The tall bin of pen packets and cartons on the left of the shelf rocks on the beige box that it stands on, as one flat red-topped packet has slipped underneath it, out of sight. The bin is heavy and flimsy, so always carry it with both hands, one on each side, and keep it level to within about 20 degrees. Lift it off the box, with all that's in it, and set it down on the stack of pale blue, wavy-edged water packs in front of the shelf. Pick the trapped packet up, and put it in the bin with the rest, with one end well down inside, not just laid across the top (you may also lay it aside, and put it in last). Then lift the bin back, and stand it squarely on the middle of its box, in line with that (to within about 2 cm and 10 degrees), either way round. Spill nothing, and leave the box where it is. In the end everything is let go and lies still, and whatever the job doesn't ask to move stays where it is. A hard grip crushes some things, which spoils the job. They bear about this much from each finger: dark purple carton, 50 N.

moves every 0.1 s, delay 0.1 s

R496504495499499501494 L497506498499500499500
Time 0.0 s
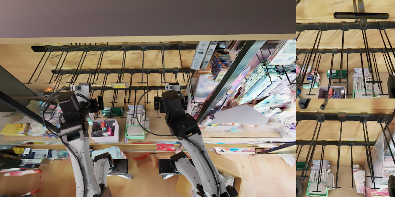C560 R525664350500555583600498501098 L433660349497551586600503502098

R492507489498498503494 L494512495
R485516482497498504485 L491523492497500498491
R479519477497498507488 L491528491496501497491
R484515481498500507494 L494521493498503498495
R486518485498503507488 L494523493498504498491
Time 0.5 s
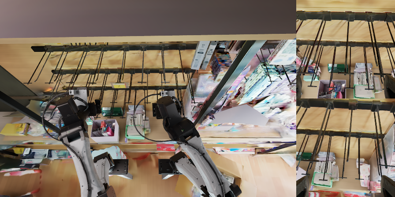C560 R519671344493560580600500508081 L429668346495556583600501506090

R484522486499503507488 L494527492498504497491
R480527485498503507495 L492532491497504497500
R489516491500504506500 L497520495499504498500
R489514495501506506492 L497520496500505499492
R485519496500505506492 L495524496500504498492
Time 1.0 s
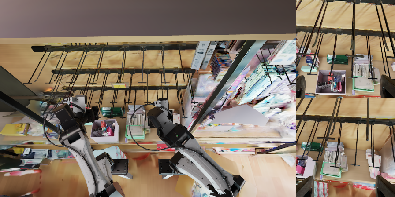C560 R511682337488564576599506511068 L424679342496560580600497507080

R480527494499504507500 L492533493498504497500
R488518497500505505500 L496521496500504498500
R487520498499505505495 L496521496500505499493
R483522500498505506495 L495525496500504498493
R479531498497504506500 L492534494499503497500
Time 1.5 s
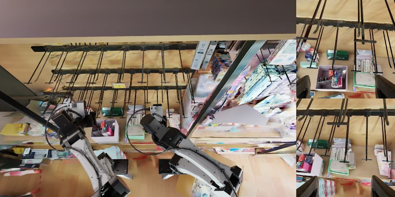C560 R504691334484565574599512511059 L421689339497563578600495507070

R486522499497504504500 L496524497499504498500
R487522500498504504500 L497524498499504498494
R482524501499504505500 L495527498499504497494
R479532500498503505500 L493536495497504495500
R487524500498504503500 L496525497498504496500
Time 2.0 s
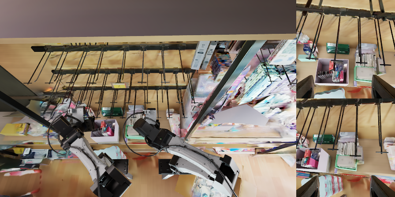C560 R495703333480568570598517510058 L417702337499566575599492508063

R488524500498504502493 L497523498499504497495
R482523501499503504493 L495526498500504498495
R478532500498503504500 L494535496498504496500
R487524499499503502500 L498525497499504496500
R487524499499503502500 L498525498499504497495
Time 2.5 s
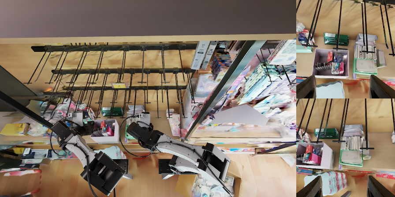C560 R488716333480571567598519509052 L413715335504571570599487507059

R482525501499503504500 L495525500500503498495
R479533500498503503500 L495535497498503496500
R488524499498503502500 L499526497499502496500
R487524499498502502494 L499525497500503497500
R482526500499502504494 L496528499500503497500
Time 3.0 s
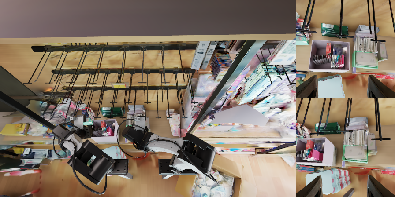C560 R481727333478573565597522507050 L410727334507574567599485506055

R478535498497501503500 L496536497499502495500
R487527496497502501500 L500525497500502496500
R486525497497502502500 L500524497500502496493
R479525499498502505500 L497527499500502497493
R475533499497501504500 L496536497499502495500
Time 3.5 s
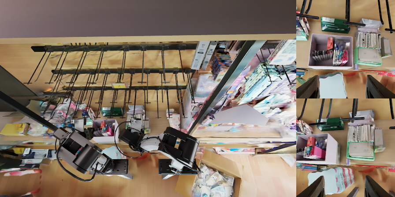C560 R474739332477574563597525506046 L407739333510576564598483506050

R481522499498501503500 L500525497499502496500
R476519501498501505494 L499525497499502496500
R467518504499501508494 L494527499500502498500
R463526503498501507500 L493535497499501496500
R473518501499501505500 L493522500
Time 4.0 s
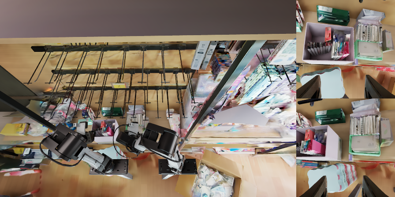C560 R468752331476576560596526505041 L406753331515578561597477506049

R472517502499501506500 L489521502500501499491
R468520504499502508500 L485525503499502499491
R464528503497501507500 L484533502497502498500
R473520501498501505500 L488523501
R471519502497501507491 L487524502498501499494
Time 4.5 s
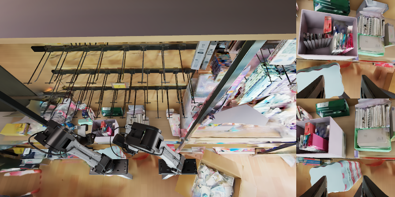C560 R461764331474578557596529504041 L404765331520580557596472505041

R466521505497501509491 L484528503497501498494
R463529505495501509500 L482536502495501497500
R473521503496501507500 L487525501497501498500
R472520505496501506500 L487524502497501499500
R467522508497500506500 L485527503497502498500
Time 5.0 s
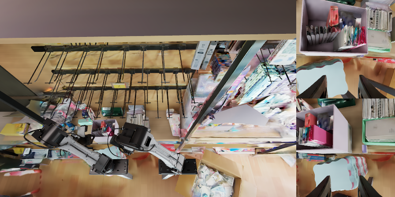C560 R453775331470580552594533503032 L399776332523582552595470506035

R463528510496500506500 L482534504495502497500
R464530511495499506500 L482535505494503496500
R464528513494499506500 L480533507494504497500
R467525514494499505500 L481529508494504498500
R477517513496500504500 L487521507496503499500
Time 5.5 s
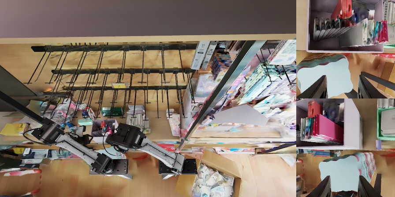C560 R440787333465582546593538503032 L391788334529585545593465506035

R480513513496499503500 L490517506496503498500
R482511514496499502500 L492515507496504497500
R482510516497499503500 L492514508497504498500
R484508514498499503500 L494513508498504499500
R487508511498499502500 L496511506498503498500
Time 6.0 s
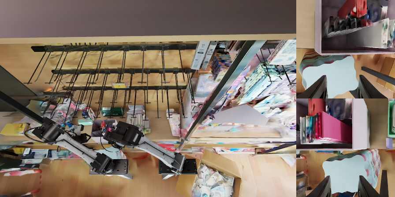C560 R434792336463584540592540502032 L385794336532586539593463506035

R488507510498499502500 L498511505498503498500
R489506511 L498510505498503498500
R489506512499499502500 L499509505498503498500
R490507512499499501500 L499509505498503498500
R491505511 L500509504
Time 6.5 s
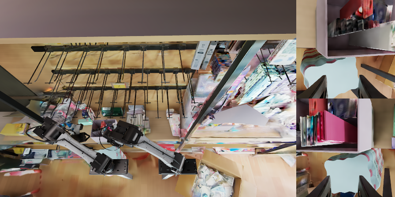C560 R431795338461585537591541502032 L383796338535587535592461506035

R493503509 L501508503
R494502508 L503506501
R495502507 L504505501
R496502507 L504505501
R496502508 L505505501
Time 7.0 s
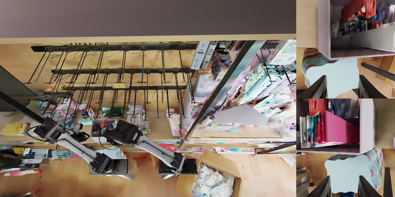C560 R429796338461585536591541502032 L382797338535587534592461506035

R497501506 L504504501
R499500504 L503502501
hold
hold
hold
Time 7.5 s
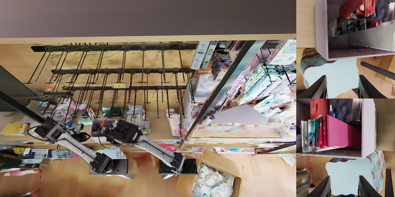C560 R429796340461584536591542502032 L383798338536587533592460504035

R500504506500500499500 L500502504501500502500
R500508511499500498500 L499505507501500503500
R501515522499500495500 L499512513500500506500
R501520529499500493500 L500517517499499508500
R499522531500500493500 L501521515498499508500
R499521530501499494500 L501522511497498506500
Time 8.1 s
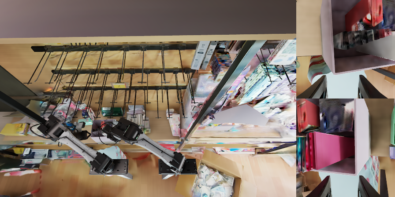C560 R429802348467588535594535500032 L382802344530589535595468500035

R498521522501499496500 L500523504496497503500
R498521515 L497522502497496502500
R499515507 L496514501498497502500
R500514503 L496512501498497502500
R499512503 L496510502499498501500
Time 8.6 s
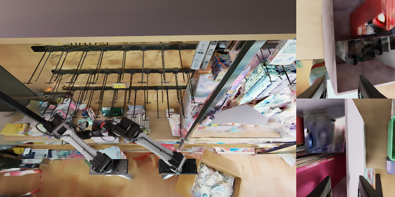C560 R429811355471589536595531501032 L383810346527590533596471501035

R498512503 L496511502
R500510502 L497509500
R500508501 L498507500
R499507501 L497506501
R499507501 L496507502499498502500
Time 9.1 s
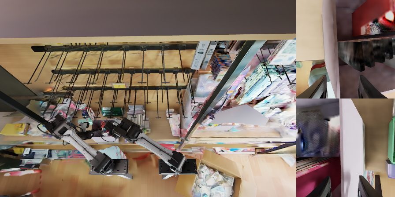C560 R428815356471589536595530501032 L383814347527590533596471501035

R499508501 L497508502
R500509501 L498508501
R500507501 L497506500
R500503500 L496503500
L496501500
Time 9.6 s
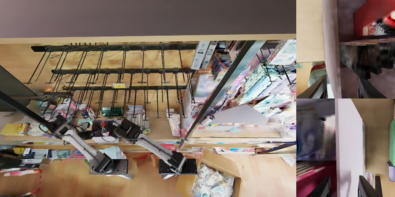C560 R428819357471589536595530501032 L383816347527591533596471501035

L496501500
L496501500
L496501500
L497500500
hold
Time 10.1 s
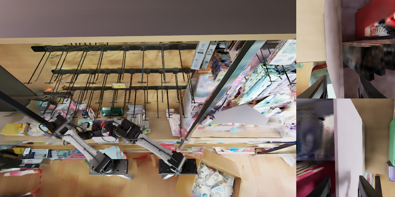C560 R428819357471589536595530501032 L383816347526591533596472502035

hold
hold
hold
R500500500500500500468 L500500500500500500465
R500500500500500500468 L500500500500500500465
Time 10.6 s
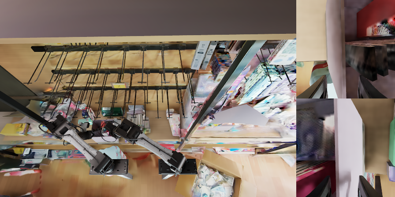C560 R428819356471589536595530501022 L382816347525591532596473503024

R500500500500500500490 L500500500501500500489
R499499501500501501490 L500499500501498499492
R499499500500501501490 L500499500501498498492
L501499501501498498492
R499495500 L501495501
R499491499 L501491500
R499482498 L501482498
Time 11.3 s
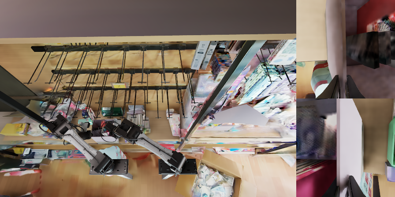C560 R429819356472589536596529503011 L383817347525592531596474502009

R499474496 L501473497
R498464493 L498464496
R493456494501502502491 L494455497503499500492
R489458501503502503491 L490458504505499500492
R486463507505502504491 L487465510507499500492
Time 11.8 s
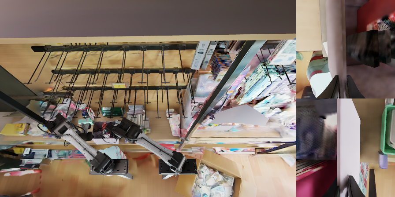C560 R432816351474591531596527501010 L386813342524593527596474503009

R488471510505502504491 L488474512508499499492
R490475509504501503491 L490478511507499498492
R489475509505501503491 L490478511507499498492
R489475509505501503491 L490478511507499498492
R489477510505501503491 L489479512507499499492
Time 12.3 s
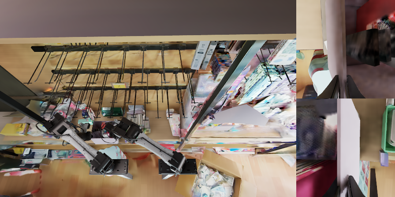C560 R431813351474591532596527501010 L385810342525593527596474503009

R491481510504501503491 L491484512507498500492
R494488507502501502491 L494490508505498500492
R496493503 L497496503503498499492
R497494502 L499498502502498498492
R497495502 L498498503502498499492
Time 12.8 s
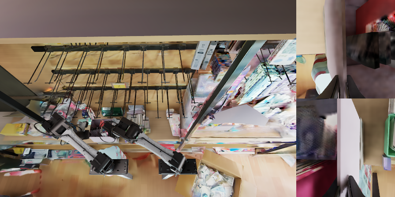C560 R429809353473589536596528502010 L383806344525592530596474501009

R497495502 L498498503
R497495502 L498498503
R497495502 L498498503
R497495502 L498498503
R497495501 L498498503
R497496496499498502491 L499498494502496499492
R497497491499496502491 L499499486501494499492
R496498483499493502491 L500500472501491499492
R495500478499491502491 L500500463501489500492
R495500478498492502491 L500500464500489500492
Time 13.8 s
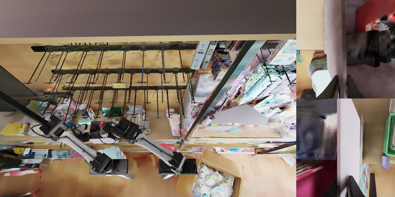C560 R430808350472589535596527508010 L384806338524591533596472507009

R495500477498492502491 L501501463499490500492
R496501477497492502491 L502501463500490500492
R496501477497491502491 L502501462500489500492
R495502475497491502491 L503502460499489500492
R495502474497491502491 L503502460499489500492
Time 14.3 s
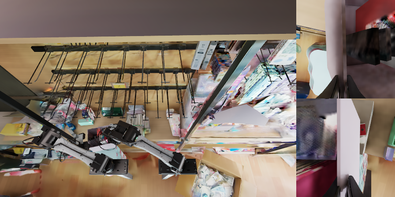C560 R428808340467589531593527523010 L385806322518591537594472522009

R496502476497492502491 L503501463499490500492
R496502474497491502491 L504502461499490500492
R496503474497491502491 L505502460499489500492
R496503475496491502491 L505503463499490500492
R496503475496491501491 L505503462499489499492
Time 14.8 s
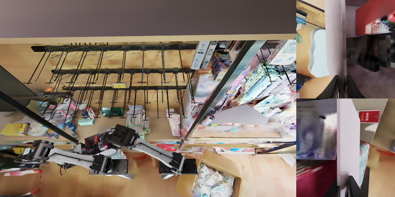C560 R426809330462589526589527537010 L387806305512591540589473535009

R497504473496491501491 L506504461499489499492
R498505475496492501491 L507505464499490499492
R498509476495491501491 L509508463499489499492
R499512477495489500491 L511512463498488499492
R501513482495492500491 L511513473498491499492
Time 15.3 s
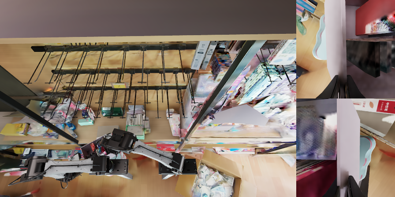C560 R423808320458588520582528551010 L388806289505591542583473549009

R504526485495497500491 L509526481498495498492
R506539486494500500491 L507538487
R506549487493502500491 L505547489497500499492
R504549488493502501491 L503546490496501499492
R504538491493503501491 L502534494496501499492
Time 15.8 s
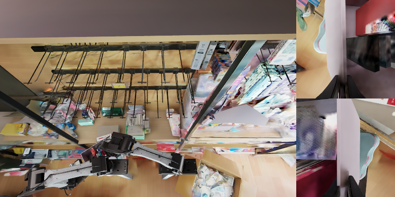C560 R423816316457588519578526557010 L390814283503590544579471554009

R504534492493503501491 L502530495496501500492
R504532493493502501491 L502528495497501500492
R505532493493502501491 L503529495497501499492
R506528493493502501491 L504525496497501499492
R505526494493502501491 L503522496496501500492
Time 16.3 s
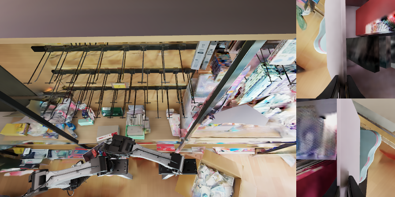C560 R423824316457588519578526557010 L390822282503590544579471554009

R504525493493502501491 L502521496496501500492
R505525493493502501491 L503521496496501500492
R506525493493502501491 L504522496496501499492
R506525493493502501491 L504522496496501499492
R506524493493502501491 L504520495496501499492
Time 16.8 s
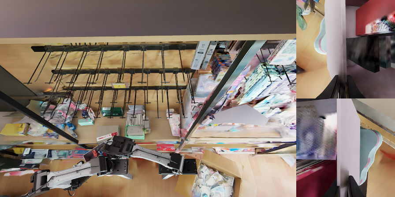C560 R422828316457588519578526557010 L389826282503590544579471554009

R506520493493502501491 L504517495496501499492
R506518493493502501491 L504514496496501499492
R506517493493502501491 L503513496496501499492
R506517493493502501491 L504513496496501499492
R506517493492502501491 L504513496496501499492
R506517493493502501491 L504513496496501499492
R506517494493502501491 L504513496496501499492
R507517493493502501491 L504513496496501499492
R507520493493502501491 L504516496496501499492
R507523493492502501491 L504519496496501499492
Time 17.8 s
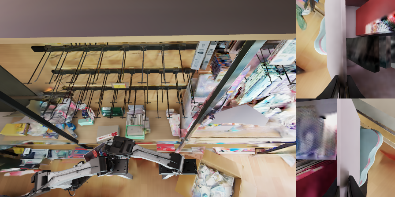C560 R422829315457588519578526557010 L389827282503590544579471554009

R507523493492502501491 L504519496496501499492
R507520493492502501491 L504517496496501499492
R506518493493502501491 L504514496496501499492
R507517493493502501491 L504513496496501499492
R506517493492502501491 L504513496496501499492
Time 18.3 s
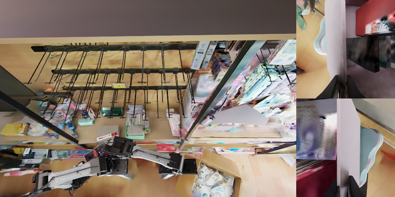C560 R422831315457588519578526557010 L389829282503590544579471554009

R507517493492502500491 L504513496496501499492
R506517493492502501491 L504513496496501499492
R507517493492502501491 L505513496496501499492
R507517493493502501491 L505513496496501499492
R507520493492502501491 L505516496496501499492
R507523493492502500491 L505519496496501499492
R508523493492502500491 L505519496496501499492
R508521493493502501491 L505517496496501499492
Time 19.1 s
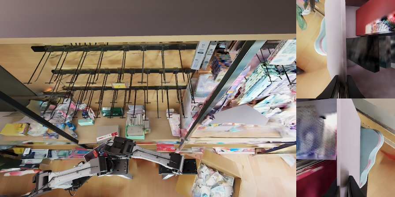C560 R422831316457588519578526557010 L389830282503590544579471554009

R508520493492503501491 L506516496496501499492
R509520493492503501491 L506515496496501499492
R508519493492503501491 L506515496496501499492
R509519493492503501491 L506515496496501499492
R509519493492503501491 L506515496496501499492
R509519493492503501491 L506515496496501499492
R509519493492503501491 L506515496496501499492
R507510495492503501521 L504507497496501499526
R504500496492503501521 L503500498496501499526
R506494496494502500515 L505493496495502499518
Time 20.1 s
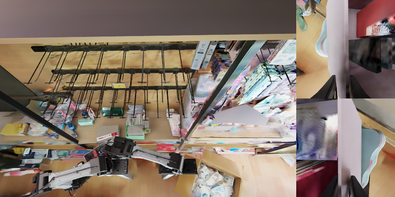C560 R421831316455588518579529555022 L387830282501589546578471556024

R509491494496499497500 L509489495493505498500
R511490493498497497500 L514487494493506497500
R515492493498497496500 L517487493492506496500
R520491494498497495500 L518484494492506496500
R521489496498497495500 L520481496492507495500
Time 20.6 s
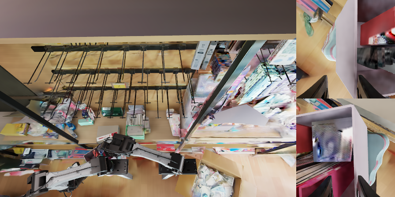C560 R419821317453587516579533551029 L382821281495588547577473558033

R529488501499497495500 L522481508490502492500
R536489506499496496500 L522483519488497490505
R544495508499496495500 L525489531486494487509
R548501508499495494500 L525494534484492486506
R544506504499494494500 L524499526483491486500
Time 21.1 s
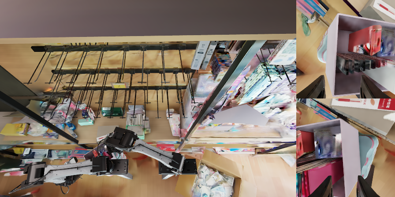C560 R427810323453587517581534548029 L383808290498589546573470562041

R543505503499493495500 L521504521483488487500
R544502504499493495500 L517507518482487489500
R543501504499493495500 L516509516482487491500
R530505499499493495500 L516511516482484491505
R518510492499492496500 L514513514482481491505
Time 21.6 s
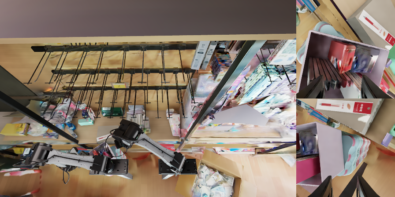C560 R441805330454587518582533547029 L384805306503591542557464574042

R512513486498492496500 L513515516482479491505
R512514486498493495500 L510516517482477493500
R512514487498494495500 L506517520482477494500
R511514488498494495500 L503519520482476495500
R511514488498495496500 L503523518481475496500
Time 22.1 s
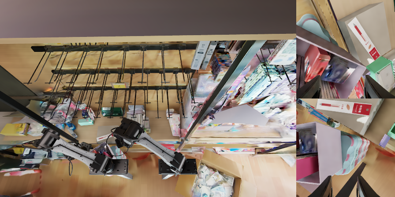C560 R442804330454587517580533550029 L386805320506592538530462587048

R510513490498497496500 L507527513481475495500
R510512491498498497500 L511532508480475494506
R509512493498499497500 L515537503480475494506
R508511494498500497500 L518545502478479493500
R506508495 L518550503477482493500
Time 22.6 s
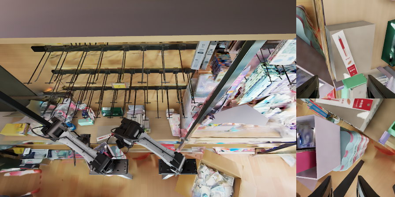C560 R443806328455588514579532553029 L384808335506594534498466594053

R502503499 L515546498479488496500
L514547497479491497500
L515552495479493496500
L516551494480496498500
L518550490481498498500
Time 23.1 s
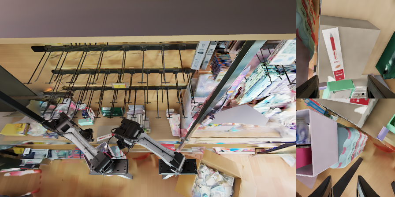C560 R445807327456589514579531553029 L386819346516595527476477594053

L518548487481499499500
L516547486482500500500
L517541482484502502500
L517539480485503502500
L518537478485504502500
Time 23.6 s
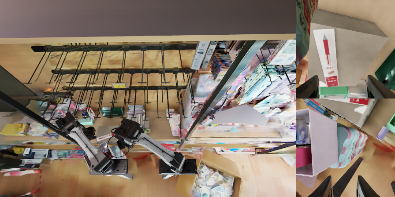C560 R445807327456589513579531553029 L386828351522595522468486594053

L518536478485505502500
L519535477486506502500
L519534477486506502500
L519534477486506502500
L520534477487506502500
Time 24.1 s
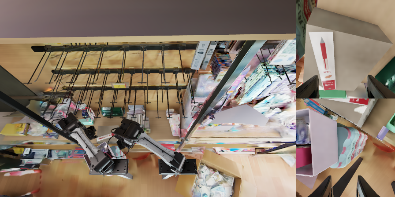C560 R445808327457589513579531552029 L387832353525595519464491593053

L520532476487506503500
L520530474488507503500
L520528473488507504500
L519527473488508504500
L519526473488508504500
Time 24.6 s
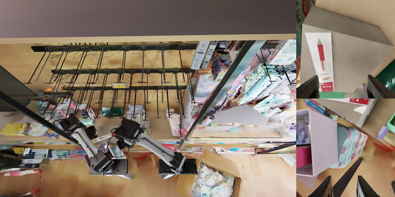C560 R445808327457589513579531552029 L387834354526595519463492593053

L519526473488508504500
L515524474488507504500
L506517478490505505500
L496509485493503506500
L491503493496502506500
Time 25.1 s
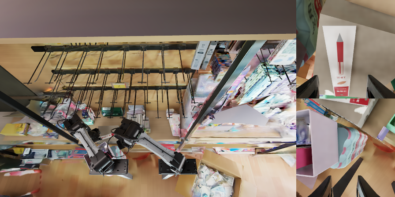C560 R445807327456589514579531552029 L394840349528595511467499595053

L492501496497501504500
L495500497498501503500
L496500500
hold
hold
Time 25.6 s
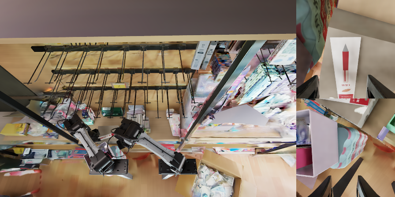C560 R445807327456589514579531552029 L392841347524597506469501595053

hold
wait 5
L500501501501500497500
L499504500501500496500
L497510501503500493500
L501515497503501490500
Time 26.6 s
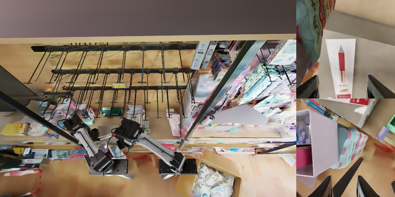C560 R445807327456589514579531552029 L391840349524597506470501595053

L503515493503500490500
L503513494503500493500
L502511498503500496500
L502510500503499497500
L503511497502499497500
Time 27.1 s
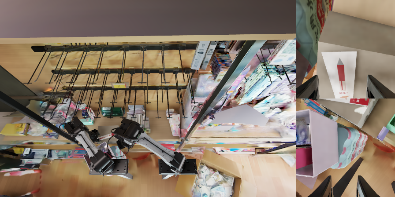C560 R445807327456589514579531552029 L390845348531595508472501596053

L504512495501499497500
L504511495500499497500
L504508495500498497495
L503505496501498498495
L502503496501498498490
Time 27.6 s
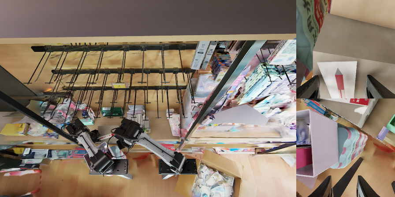C560 R445807327456589514579531552029 L391848348531595508472501596050

L503503496501498497490
L503503495500498497490
L502503496501498498490
L502503496500499498490
L503502497500499498490
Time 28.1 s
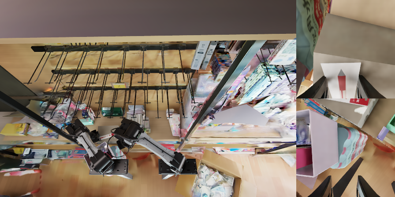C560 R445807327456589514579531552029 L391848348532594509471501596033

L503502497500500499490
L503502497500500499495
L503502497499500500495
L503502497499500499495
L503502497499500500505
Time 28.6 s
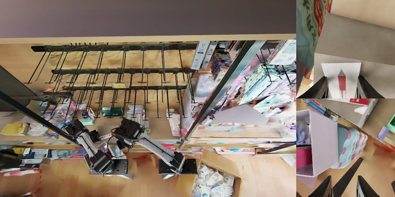C560 R445807327456589514579531552029 L391848348533594510470500596032

L502502498
L503502497
L504502496
L503501497
L503502497
L503501497
L503501497
L500494497501502500500
L497487498503502501500
L488471500509504503500
L478455503513506504500
L459435513520508507500
L452441527519507509500
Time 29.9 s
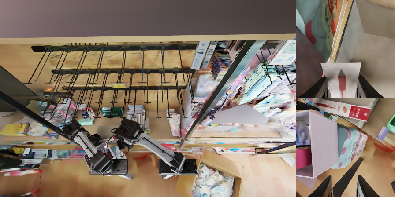C560 R445807327456589514579531552029 L396844340536593511473499596032

L449436527521508511500
L454435518521510511500
L456428506521511511500
L457444511518509511500
L458448511516512515500
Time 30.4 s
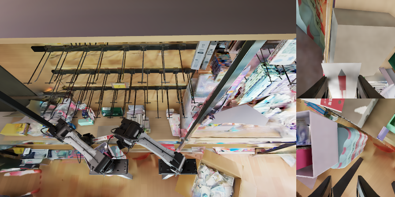C560 R445807327456589514579531552029 L385825338530592526481479596032

L462450508514515518500
L462444498513517521500
L453439492513517524500
L450436487513518525500
L450436482512519526500
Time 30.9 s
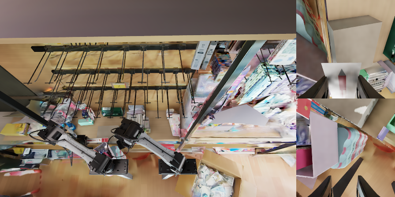C560 R445807327456589514579531552029 L378810333519592534500465594032

L453440481511519526500
L456442481511520527500
L464449485511520527500
L470453488511521527500
L478460493512521525500
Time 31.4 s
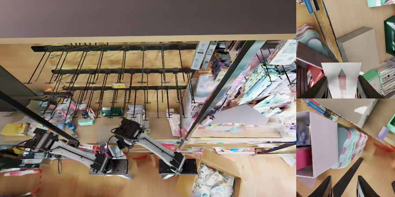C560 R445807327456589514579531552029 L369794321503591541527460588032

L482463495512521525500
L484467498513521525500
L486468499513521524500
L488470501513521524500
L489471501514521525500
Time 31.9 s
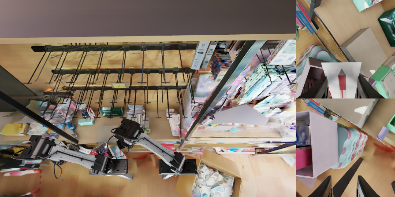C560 R445807327456589514579531552029 L370789315493586551554461574032

L491473502514521526500
L493475502514521526500
L497478503514522525500
L500482503514522524500
L503486503513521522500
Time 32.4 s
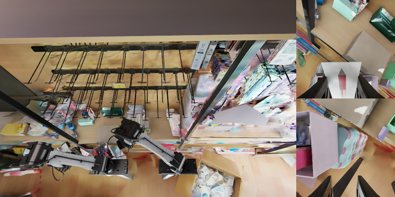C560 R445807327456589514579531552029 L373785312485576564578469555032

L505488503512519520500
L502487504511517519500
L499487504510514518500
L497488504510513517500
L498489504509512515500
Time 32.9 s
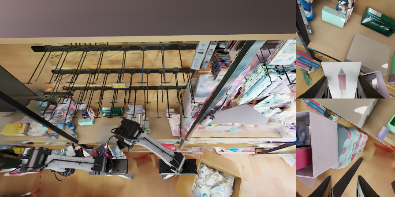C560 R445807327456589514579531552029 L377785312485566573591480536032

L498489503509511515500
L496489503508509513500
L493488503507506510500
L490488504505504508500
L489488504505502506500
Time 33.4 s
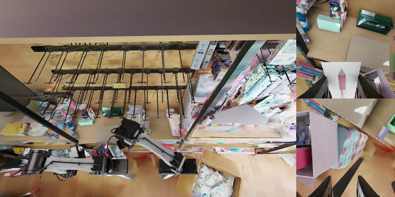C560 R445807327456589514579531552029 L380785312486561578596488526032

L489489503504502505500
L489489503504501505500
L490490502503501505500
L491492501502500503500
L491493500501500503500
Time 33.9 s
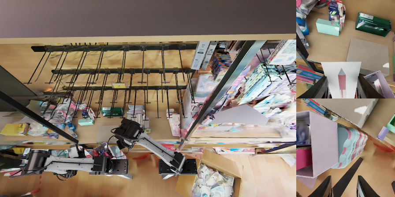C560 R445807327456589514579531552029 L380784313487559580596488525032

L491494500501500503500
L492496500
L495498500
hold
hold
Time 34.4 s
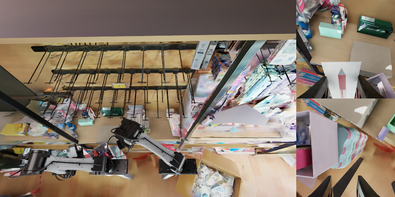C560 R445807327456589514579531552029 L378782313485557581597491524033

hold
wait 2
L501509499
L501517498
L504532496499499499500
L511545495499499497500
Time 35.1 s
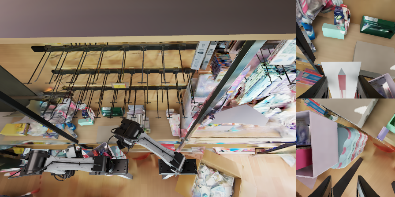C560 R445807327456589514579531552029 L375784312483557580597494525033

L515543496499499495500
L514543496499499496500
L511545496499499497500
L512543496499499497500
L515544496499499496500
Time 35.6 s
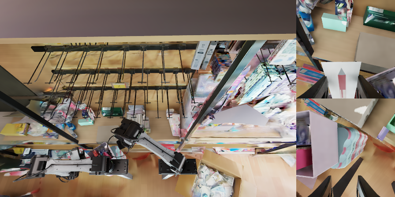C560 R445807327456589514579531552029 L376798311483557580596493526033

L514546495499499497500
L513538496499499497500
L515538496499499497500
L514540497499499497500
L515537497499499497500
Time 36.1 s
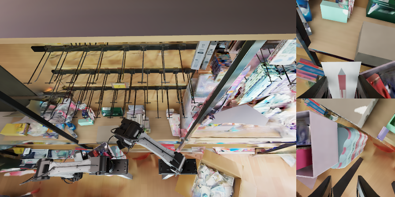C560 R445807327456589514579531552029 L376813309482558580596492528033

L518530498499500496500
L516519499499500497514
L515513500499500497514
L516510500499500496509
L516510500499500496500
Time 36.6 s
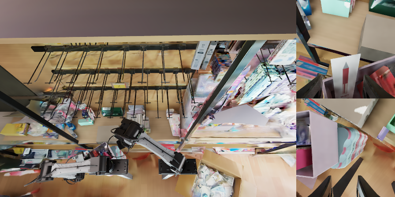C560 R445807327456589514579531552029 L376820308482558580596492528045

L516510500499500496500
L516510500499500496500
R497501497 L516504496498499495500
R494501494500500501500 L512495491496499494500
R488502490499500502500 L511484481493498492500
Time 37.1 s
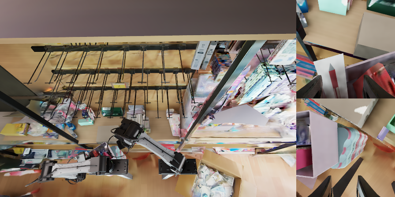C560 R444807327456589514579531552029 L380821308483558579595489528045

R483503483498500503500 L506473473490497492500
R484503484498500503500 L493474475490498498500
R481503482498501503500 L492478470488499497500
R477503480497501504500 L502483466486498490500
R473503477497501505500 L506487463483497487496
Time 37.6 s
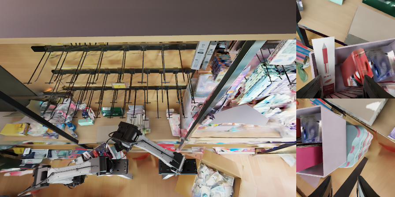C560 R439808322454588511578534553029 L385814299490567574590475535045

R474504477497501505500 L502492463481497488500
R478504480497502504500 L502496465482498488494
R482503484498502503500 L504499467483498488495
R485502488498502502500 L502500470485498490500
R491501493 L496500478488499495500
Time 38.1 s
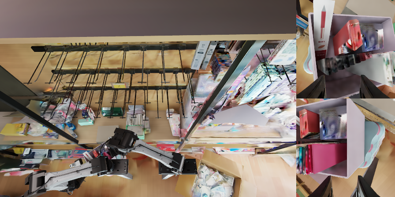C560 R430809313449586508575540552029 L391811288503579562582463543038

R494502494 L492499480490498496500
R496503494499502500500 L492498481491498496500
R495503493 L492498481492497496500
R496503494 L492498482492498497500
R497503495500501500500 L491497483492498498500
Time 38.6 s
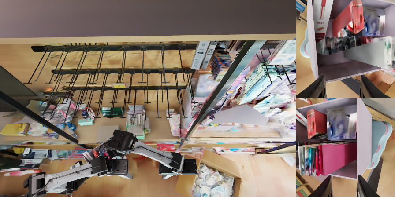C560 R426809311448585507575542551029 L393812283510583555578459547038

R497504495 L492497483492498497500
R497504495 L492496483492498497500
R497503496 L491496486493498499500
R498502497 L490496489494499500500
R500502498 L490496491496499501500
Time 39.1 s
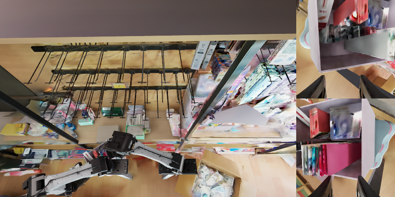C560 R425810310447585507575542551029 L394812280513585551575457551038

R501503498 L490496492496499501500
R501503498 L490495493497499501500
R501503498 L490495493497499501500
R500502498 L491496494497500502500
L494498496
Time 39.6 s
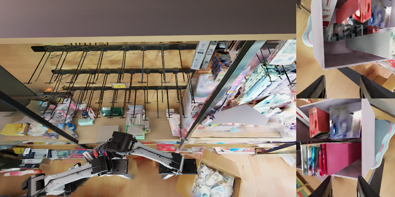C560 R425810310448585507575542551029 L392812279513586550575459552038

L498499498
hold
hold
hold
R499506503501500499500 L498505503499500502500
R497512505502500497500 L497509504498500504500
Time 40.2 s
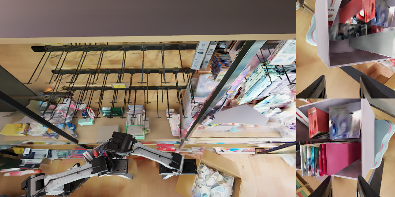C560 R425810310448585508576541551029 L391811277512587548575460553038

R495522510504500494500 L496519509496500506500
R493528513506500492500 L501527514495500507500
R494519511506499495500 L513523516497500501500
R495517509505498498500 L526525517500500494500
R495517508504498499500 L523526513500500494500
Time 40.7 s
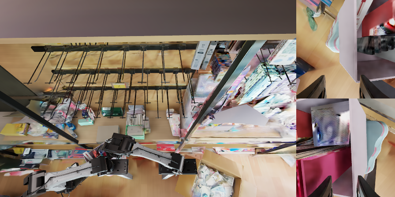C560 R423820313455589511580534550029 L383817278498591541580476556038

R497515506503498499500 L518523511500500496500
R500515504502498498500 L514521510500501496500
R499513504 L512520508501501497500
R497512504 L512521508501501497500
R499509504 L514518508501501496500
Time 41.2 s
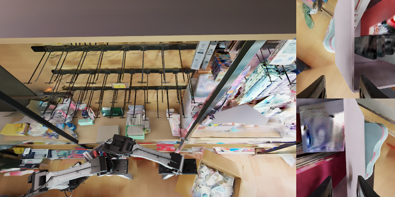C560 R422826314456589513580532551029 L385824279499591540579475557038

R500508504 L514516509501501496500
R499507504 L513515508501501497500
R499507504 L515516509501501497500
R499508504 L516516509501501497500
R500509504 L515516509501502496500
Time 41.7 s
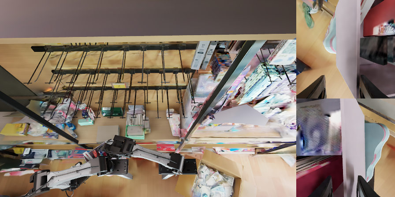C560 R421830314456589513580532552029 L385827280499592540578476557038

R500506504 L514514508501502496500
R501502504 L514511507501502497500
R500500504 L514509507501501497500
R499499504 L514508507501501497500
R499499504 L515508507501501496500
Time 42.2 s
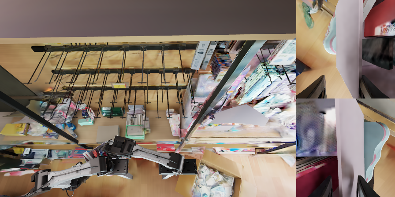C560 R421832314457589513580531552029 L385829280499592540579476557038

R500499504 L515508507501501496500
R501499503 L513506506501501497500
L508504504
L504501502
L502500501
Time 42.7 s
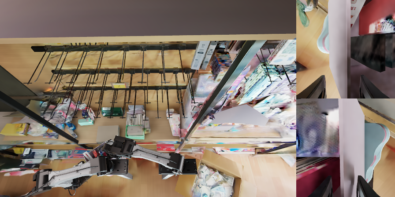C560 R421832314456589513579531554029 L388831282502591541578473556038

hold
hold
R500500501500501500471 L500500500501500500462
R500500501500501500471 L500500500501500500462
R499499500500501501490 L500501499500500500487
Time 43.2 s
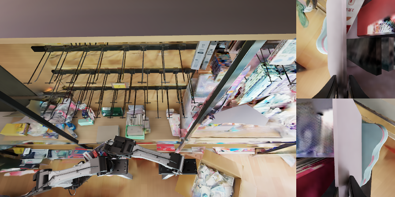C560 R422832314457589514579529555011 L388831282502591542579473556011

R498499500498502502490 L500500499500499500492
R499499500498502502490 L500500499500499499492
R499499500498502502490 L500500499500499499492
R499492501498502502490 L500493500
R499485501498502502490 L500487500
R499470501498502501490 L498471500
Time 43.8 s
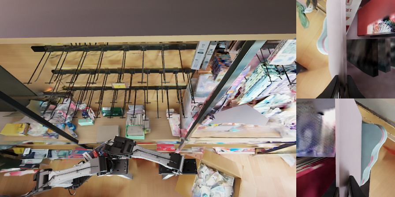C560 R422833314457589514578528556011 L388831282502591541579473555009

R496455502 L496456500
R490440505 L491442501
R483430510502500504490 L485433505504497502492
R484430518503501504490 L484435514505497503492
R487434524503502504490 L486439522506499503492
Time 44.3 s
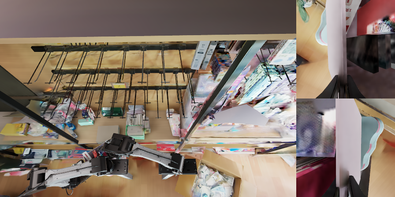C560 R425819312460591510580529553011 L391816281505593536580475554009

R492452532504507504490 L486458535506503502492
R495466536504511504490 L486473545506507501492
R495476533504510503490 L487483541506506501492
R495479534504510503490 L487486542506506501492
R493480536504510503490 L486487545507506501492
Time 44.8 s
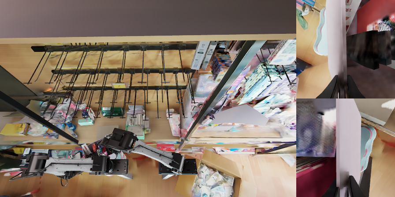C560 R426810319461591515585530543011 L388807292508593535586476545009

R492481537505510503490 L486487544507505500492
R491481540505510503490 L486488548507506500492
R490483541506510503490 L485489551508506500492
R489484539506509503490 L485490547508505500492
R489486540506510504490 L485491548508506500492
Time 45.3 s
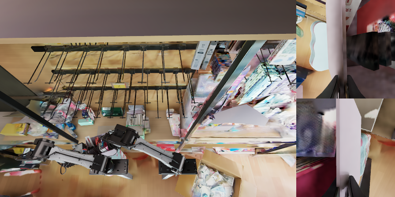C560 R429810327464591519590529532011 L388807305514593533591475533009

R490489540505510503490 L486493550507506500492
R491490536504509503490 L488494545506505500492
R492491537505509503490 L490495545506505499492
R493491538505510502490 L491496548506507499492
R492491535505509502490 L490495544506505499492
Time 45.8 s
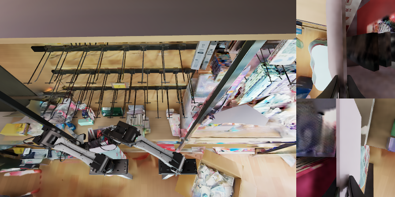C560 R429811338467591526594529518011 L385808323519593532595475519009

R493490536505509502490 L491494546506505499492
R493490538505510502490 L491494548506506499492
R493490535505509502490 L491494544506505499492
R492495534506508502490 L491498542506505499492
R492498531505507501490 L492502538506504498492
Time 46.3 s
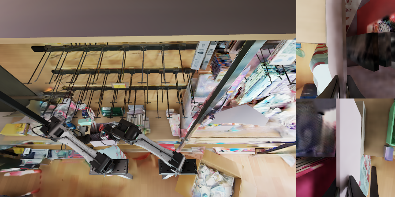C560 R429812347471591530596529505011 L384810338523593529597475506009

R492498528505506501490 L492502532506503498492
R493500524506504501490 L493503525506500498492
R492501522506502502490 L493503520506499499492
R492501520506501502490 L493503517506498498492
R493500519506501501490 L494502515506497498492
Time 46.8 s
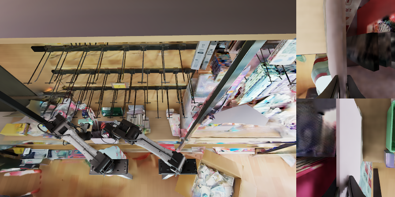C560 R429817351473591531596529499011 L383815344525593527597474500009

R493498519506500501490 L493500515506497498492
R494500517505500501490 L494501512505497498492
R495502515504500502490 L496503510504497498492
R495504513503500502490 L496504509503497499492
R496505512 L497505507502497499492
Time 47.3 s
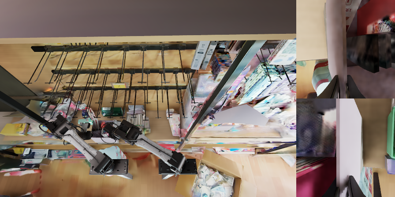C560 R429819353474590535596528500011 L382817347525592530596474499009

R497504511 L498504504501497498492
R498503510 L499502504501497498492
R498503510 L499502504501497499492
R498503510 L499502504501497499492
R498503510 L499501503501496498492
R498503510 L499501503501496498492
R498503510 L499502503501497499492
R498503510 L499502503501497498492
R498501508502500502520 L500501502501497498526
R499500505502500502520 L500500502501497499526
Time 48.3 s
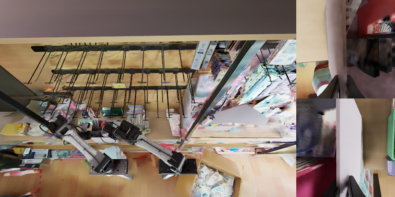C560 R428820354474590535596528500013 L382818347525592531596474499012

R501494503501500501515 L500494500501498499518
R505491497 L498487500
R505484493500497497500 L497479499
R499471496501497498500 L493471500
R495462496502497499500 L487465501503501502500
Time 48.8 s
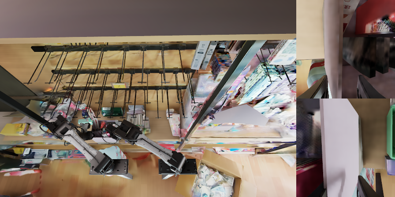C560 R430820353473590535595530497030 L384818346527591530596471503033

R494460494503497500500 L484462501504501503500
R496460488503497500500 L482459498504502504500
R497459483503497499500 L484458493504503503500
R498460473503497499509 L483459484504503504508
R498459467504496499509 L482460477505504504508
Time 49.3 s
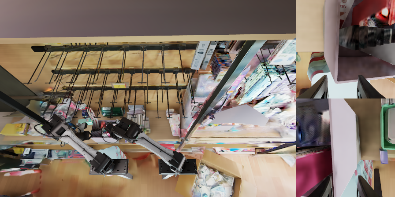C560 R433810349473590534595530495032 L382808342528591530595469506035

R499465471504497499514 L483465478504504504511
R499471479504497499510 L485471484504505504508
R499476486505498499500 L488476490504506505500
R499479490505498499500 L490479492504506504500
R497480491505498499500 L491481493503505504500
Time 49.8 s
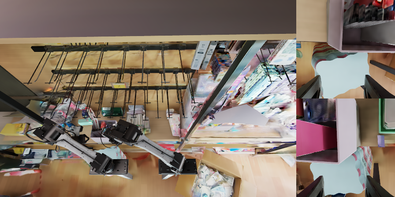C560 R435802339472590533595531496048 L379801334527591531595469506048

R496480492504497499500 L490481495503504504500
R496480493504497499500 L490481496503504505500
R496480493505497499500 L490481495503504505500
R495480492505497499500 L489481494503504504500
R495482494505497499500 L489483496503504504500
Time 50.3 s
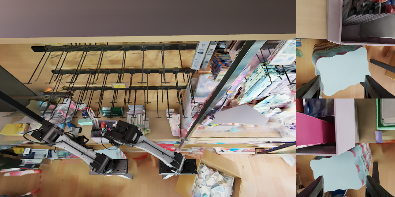C560 R436800336473590533595530496048 L379799331528591531595469506048

R494483497505497499500 L490484499503504505500
R494485499505497499500 L490485501503504505500
R495485500504497499500 L491485502503504505500
R495485499504496499500 L491486502503504505500
R494485499504496499500 L491486502503504505500
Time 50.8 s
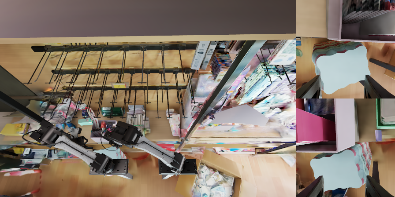C560 R436799335473590534595530495048 L378798330528591531595469505048

R494487500504497499500 L491488502502503504500
R497493499503497498500 L495493500501502502500
R502499499502498498500 L499498499
R503502500 L502501498
R503502500 L501501499
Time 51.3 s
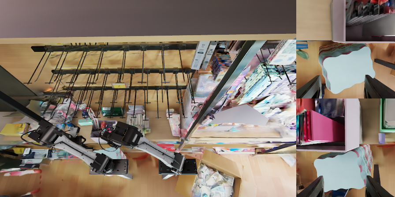C560 R434795335472589537595531499048 L376794331525591533596473501048

hold
hold
hold
hold
hold
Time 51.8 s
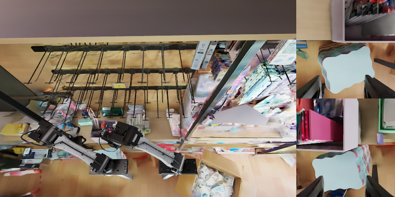C560 R435796335472589537595530500048 L376794331525591533596473501048

hold
hold
hold
hold
hold
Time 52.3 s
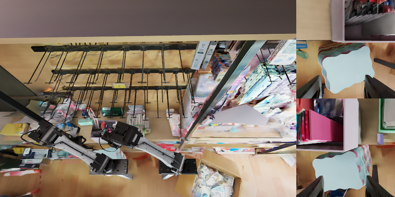C560 R435796335472589537595530500048 L376794330526591533596473501048

hold
hold
hold
hold
hold
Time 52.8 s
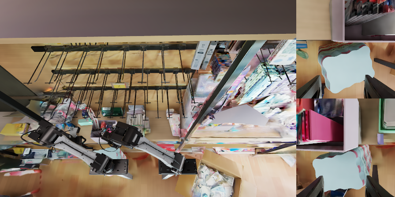C560 R435796335472589537595530500048 L376794330525591532596473501048

done
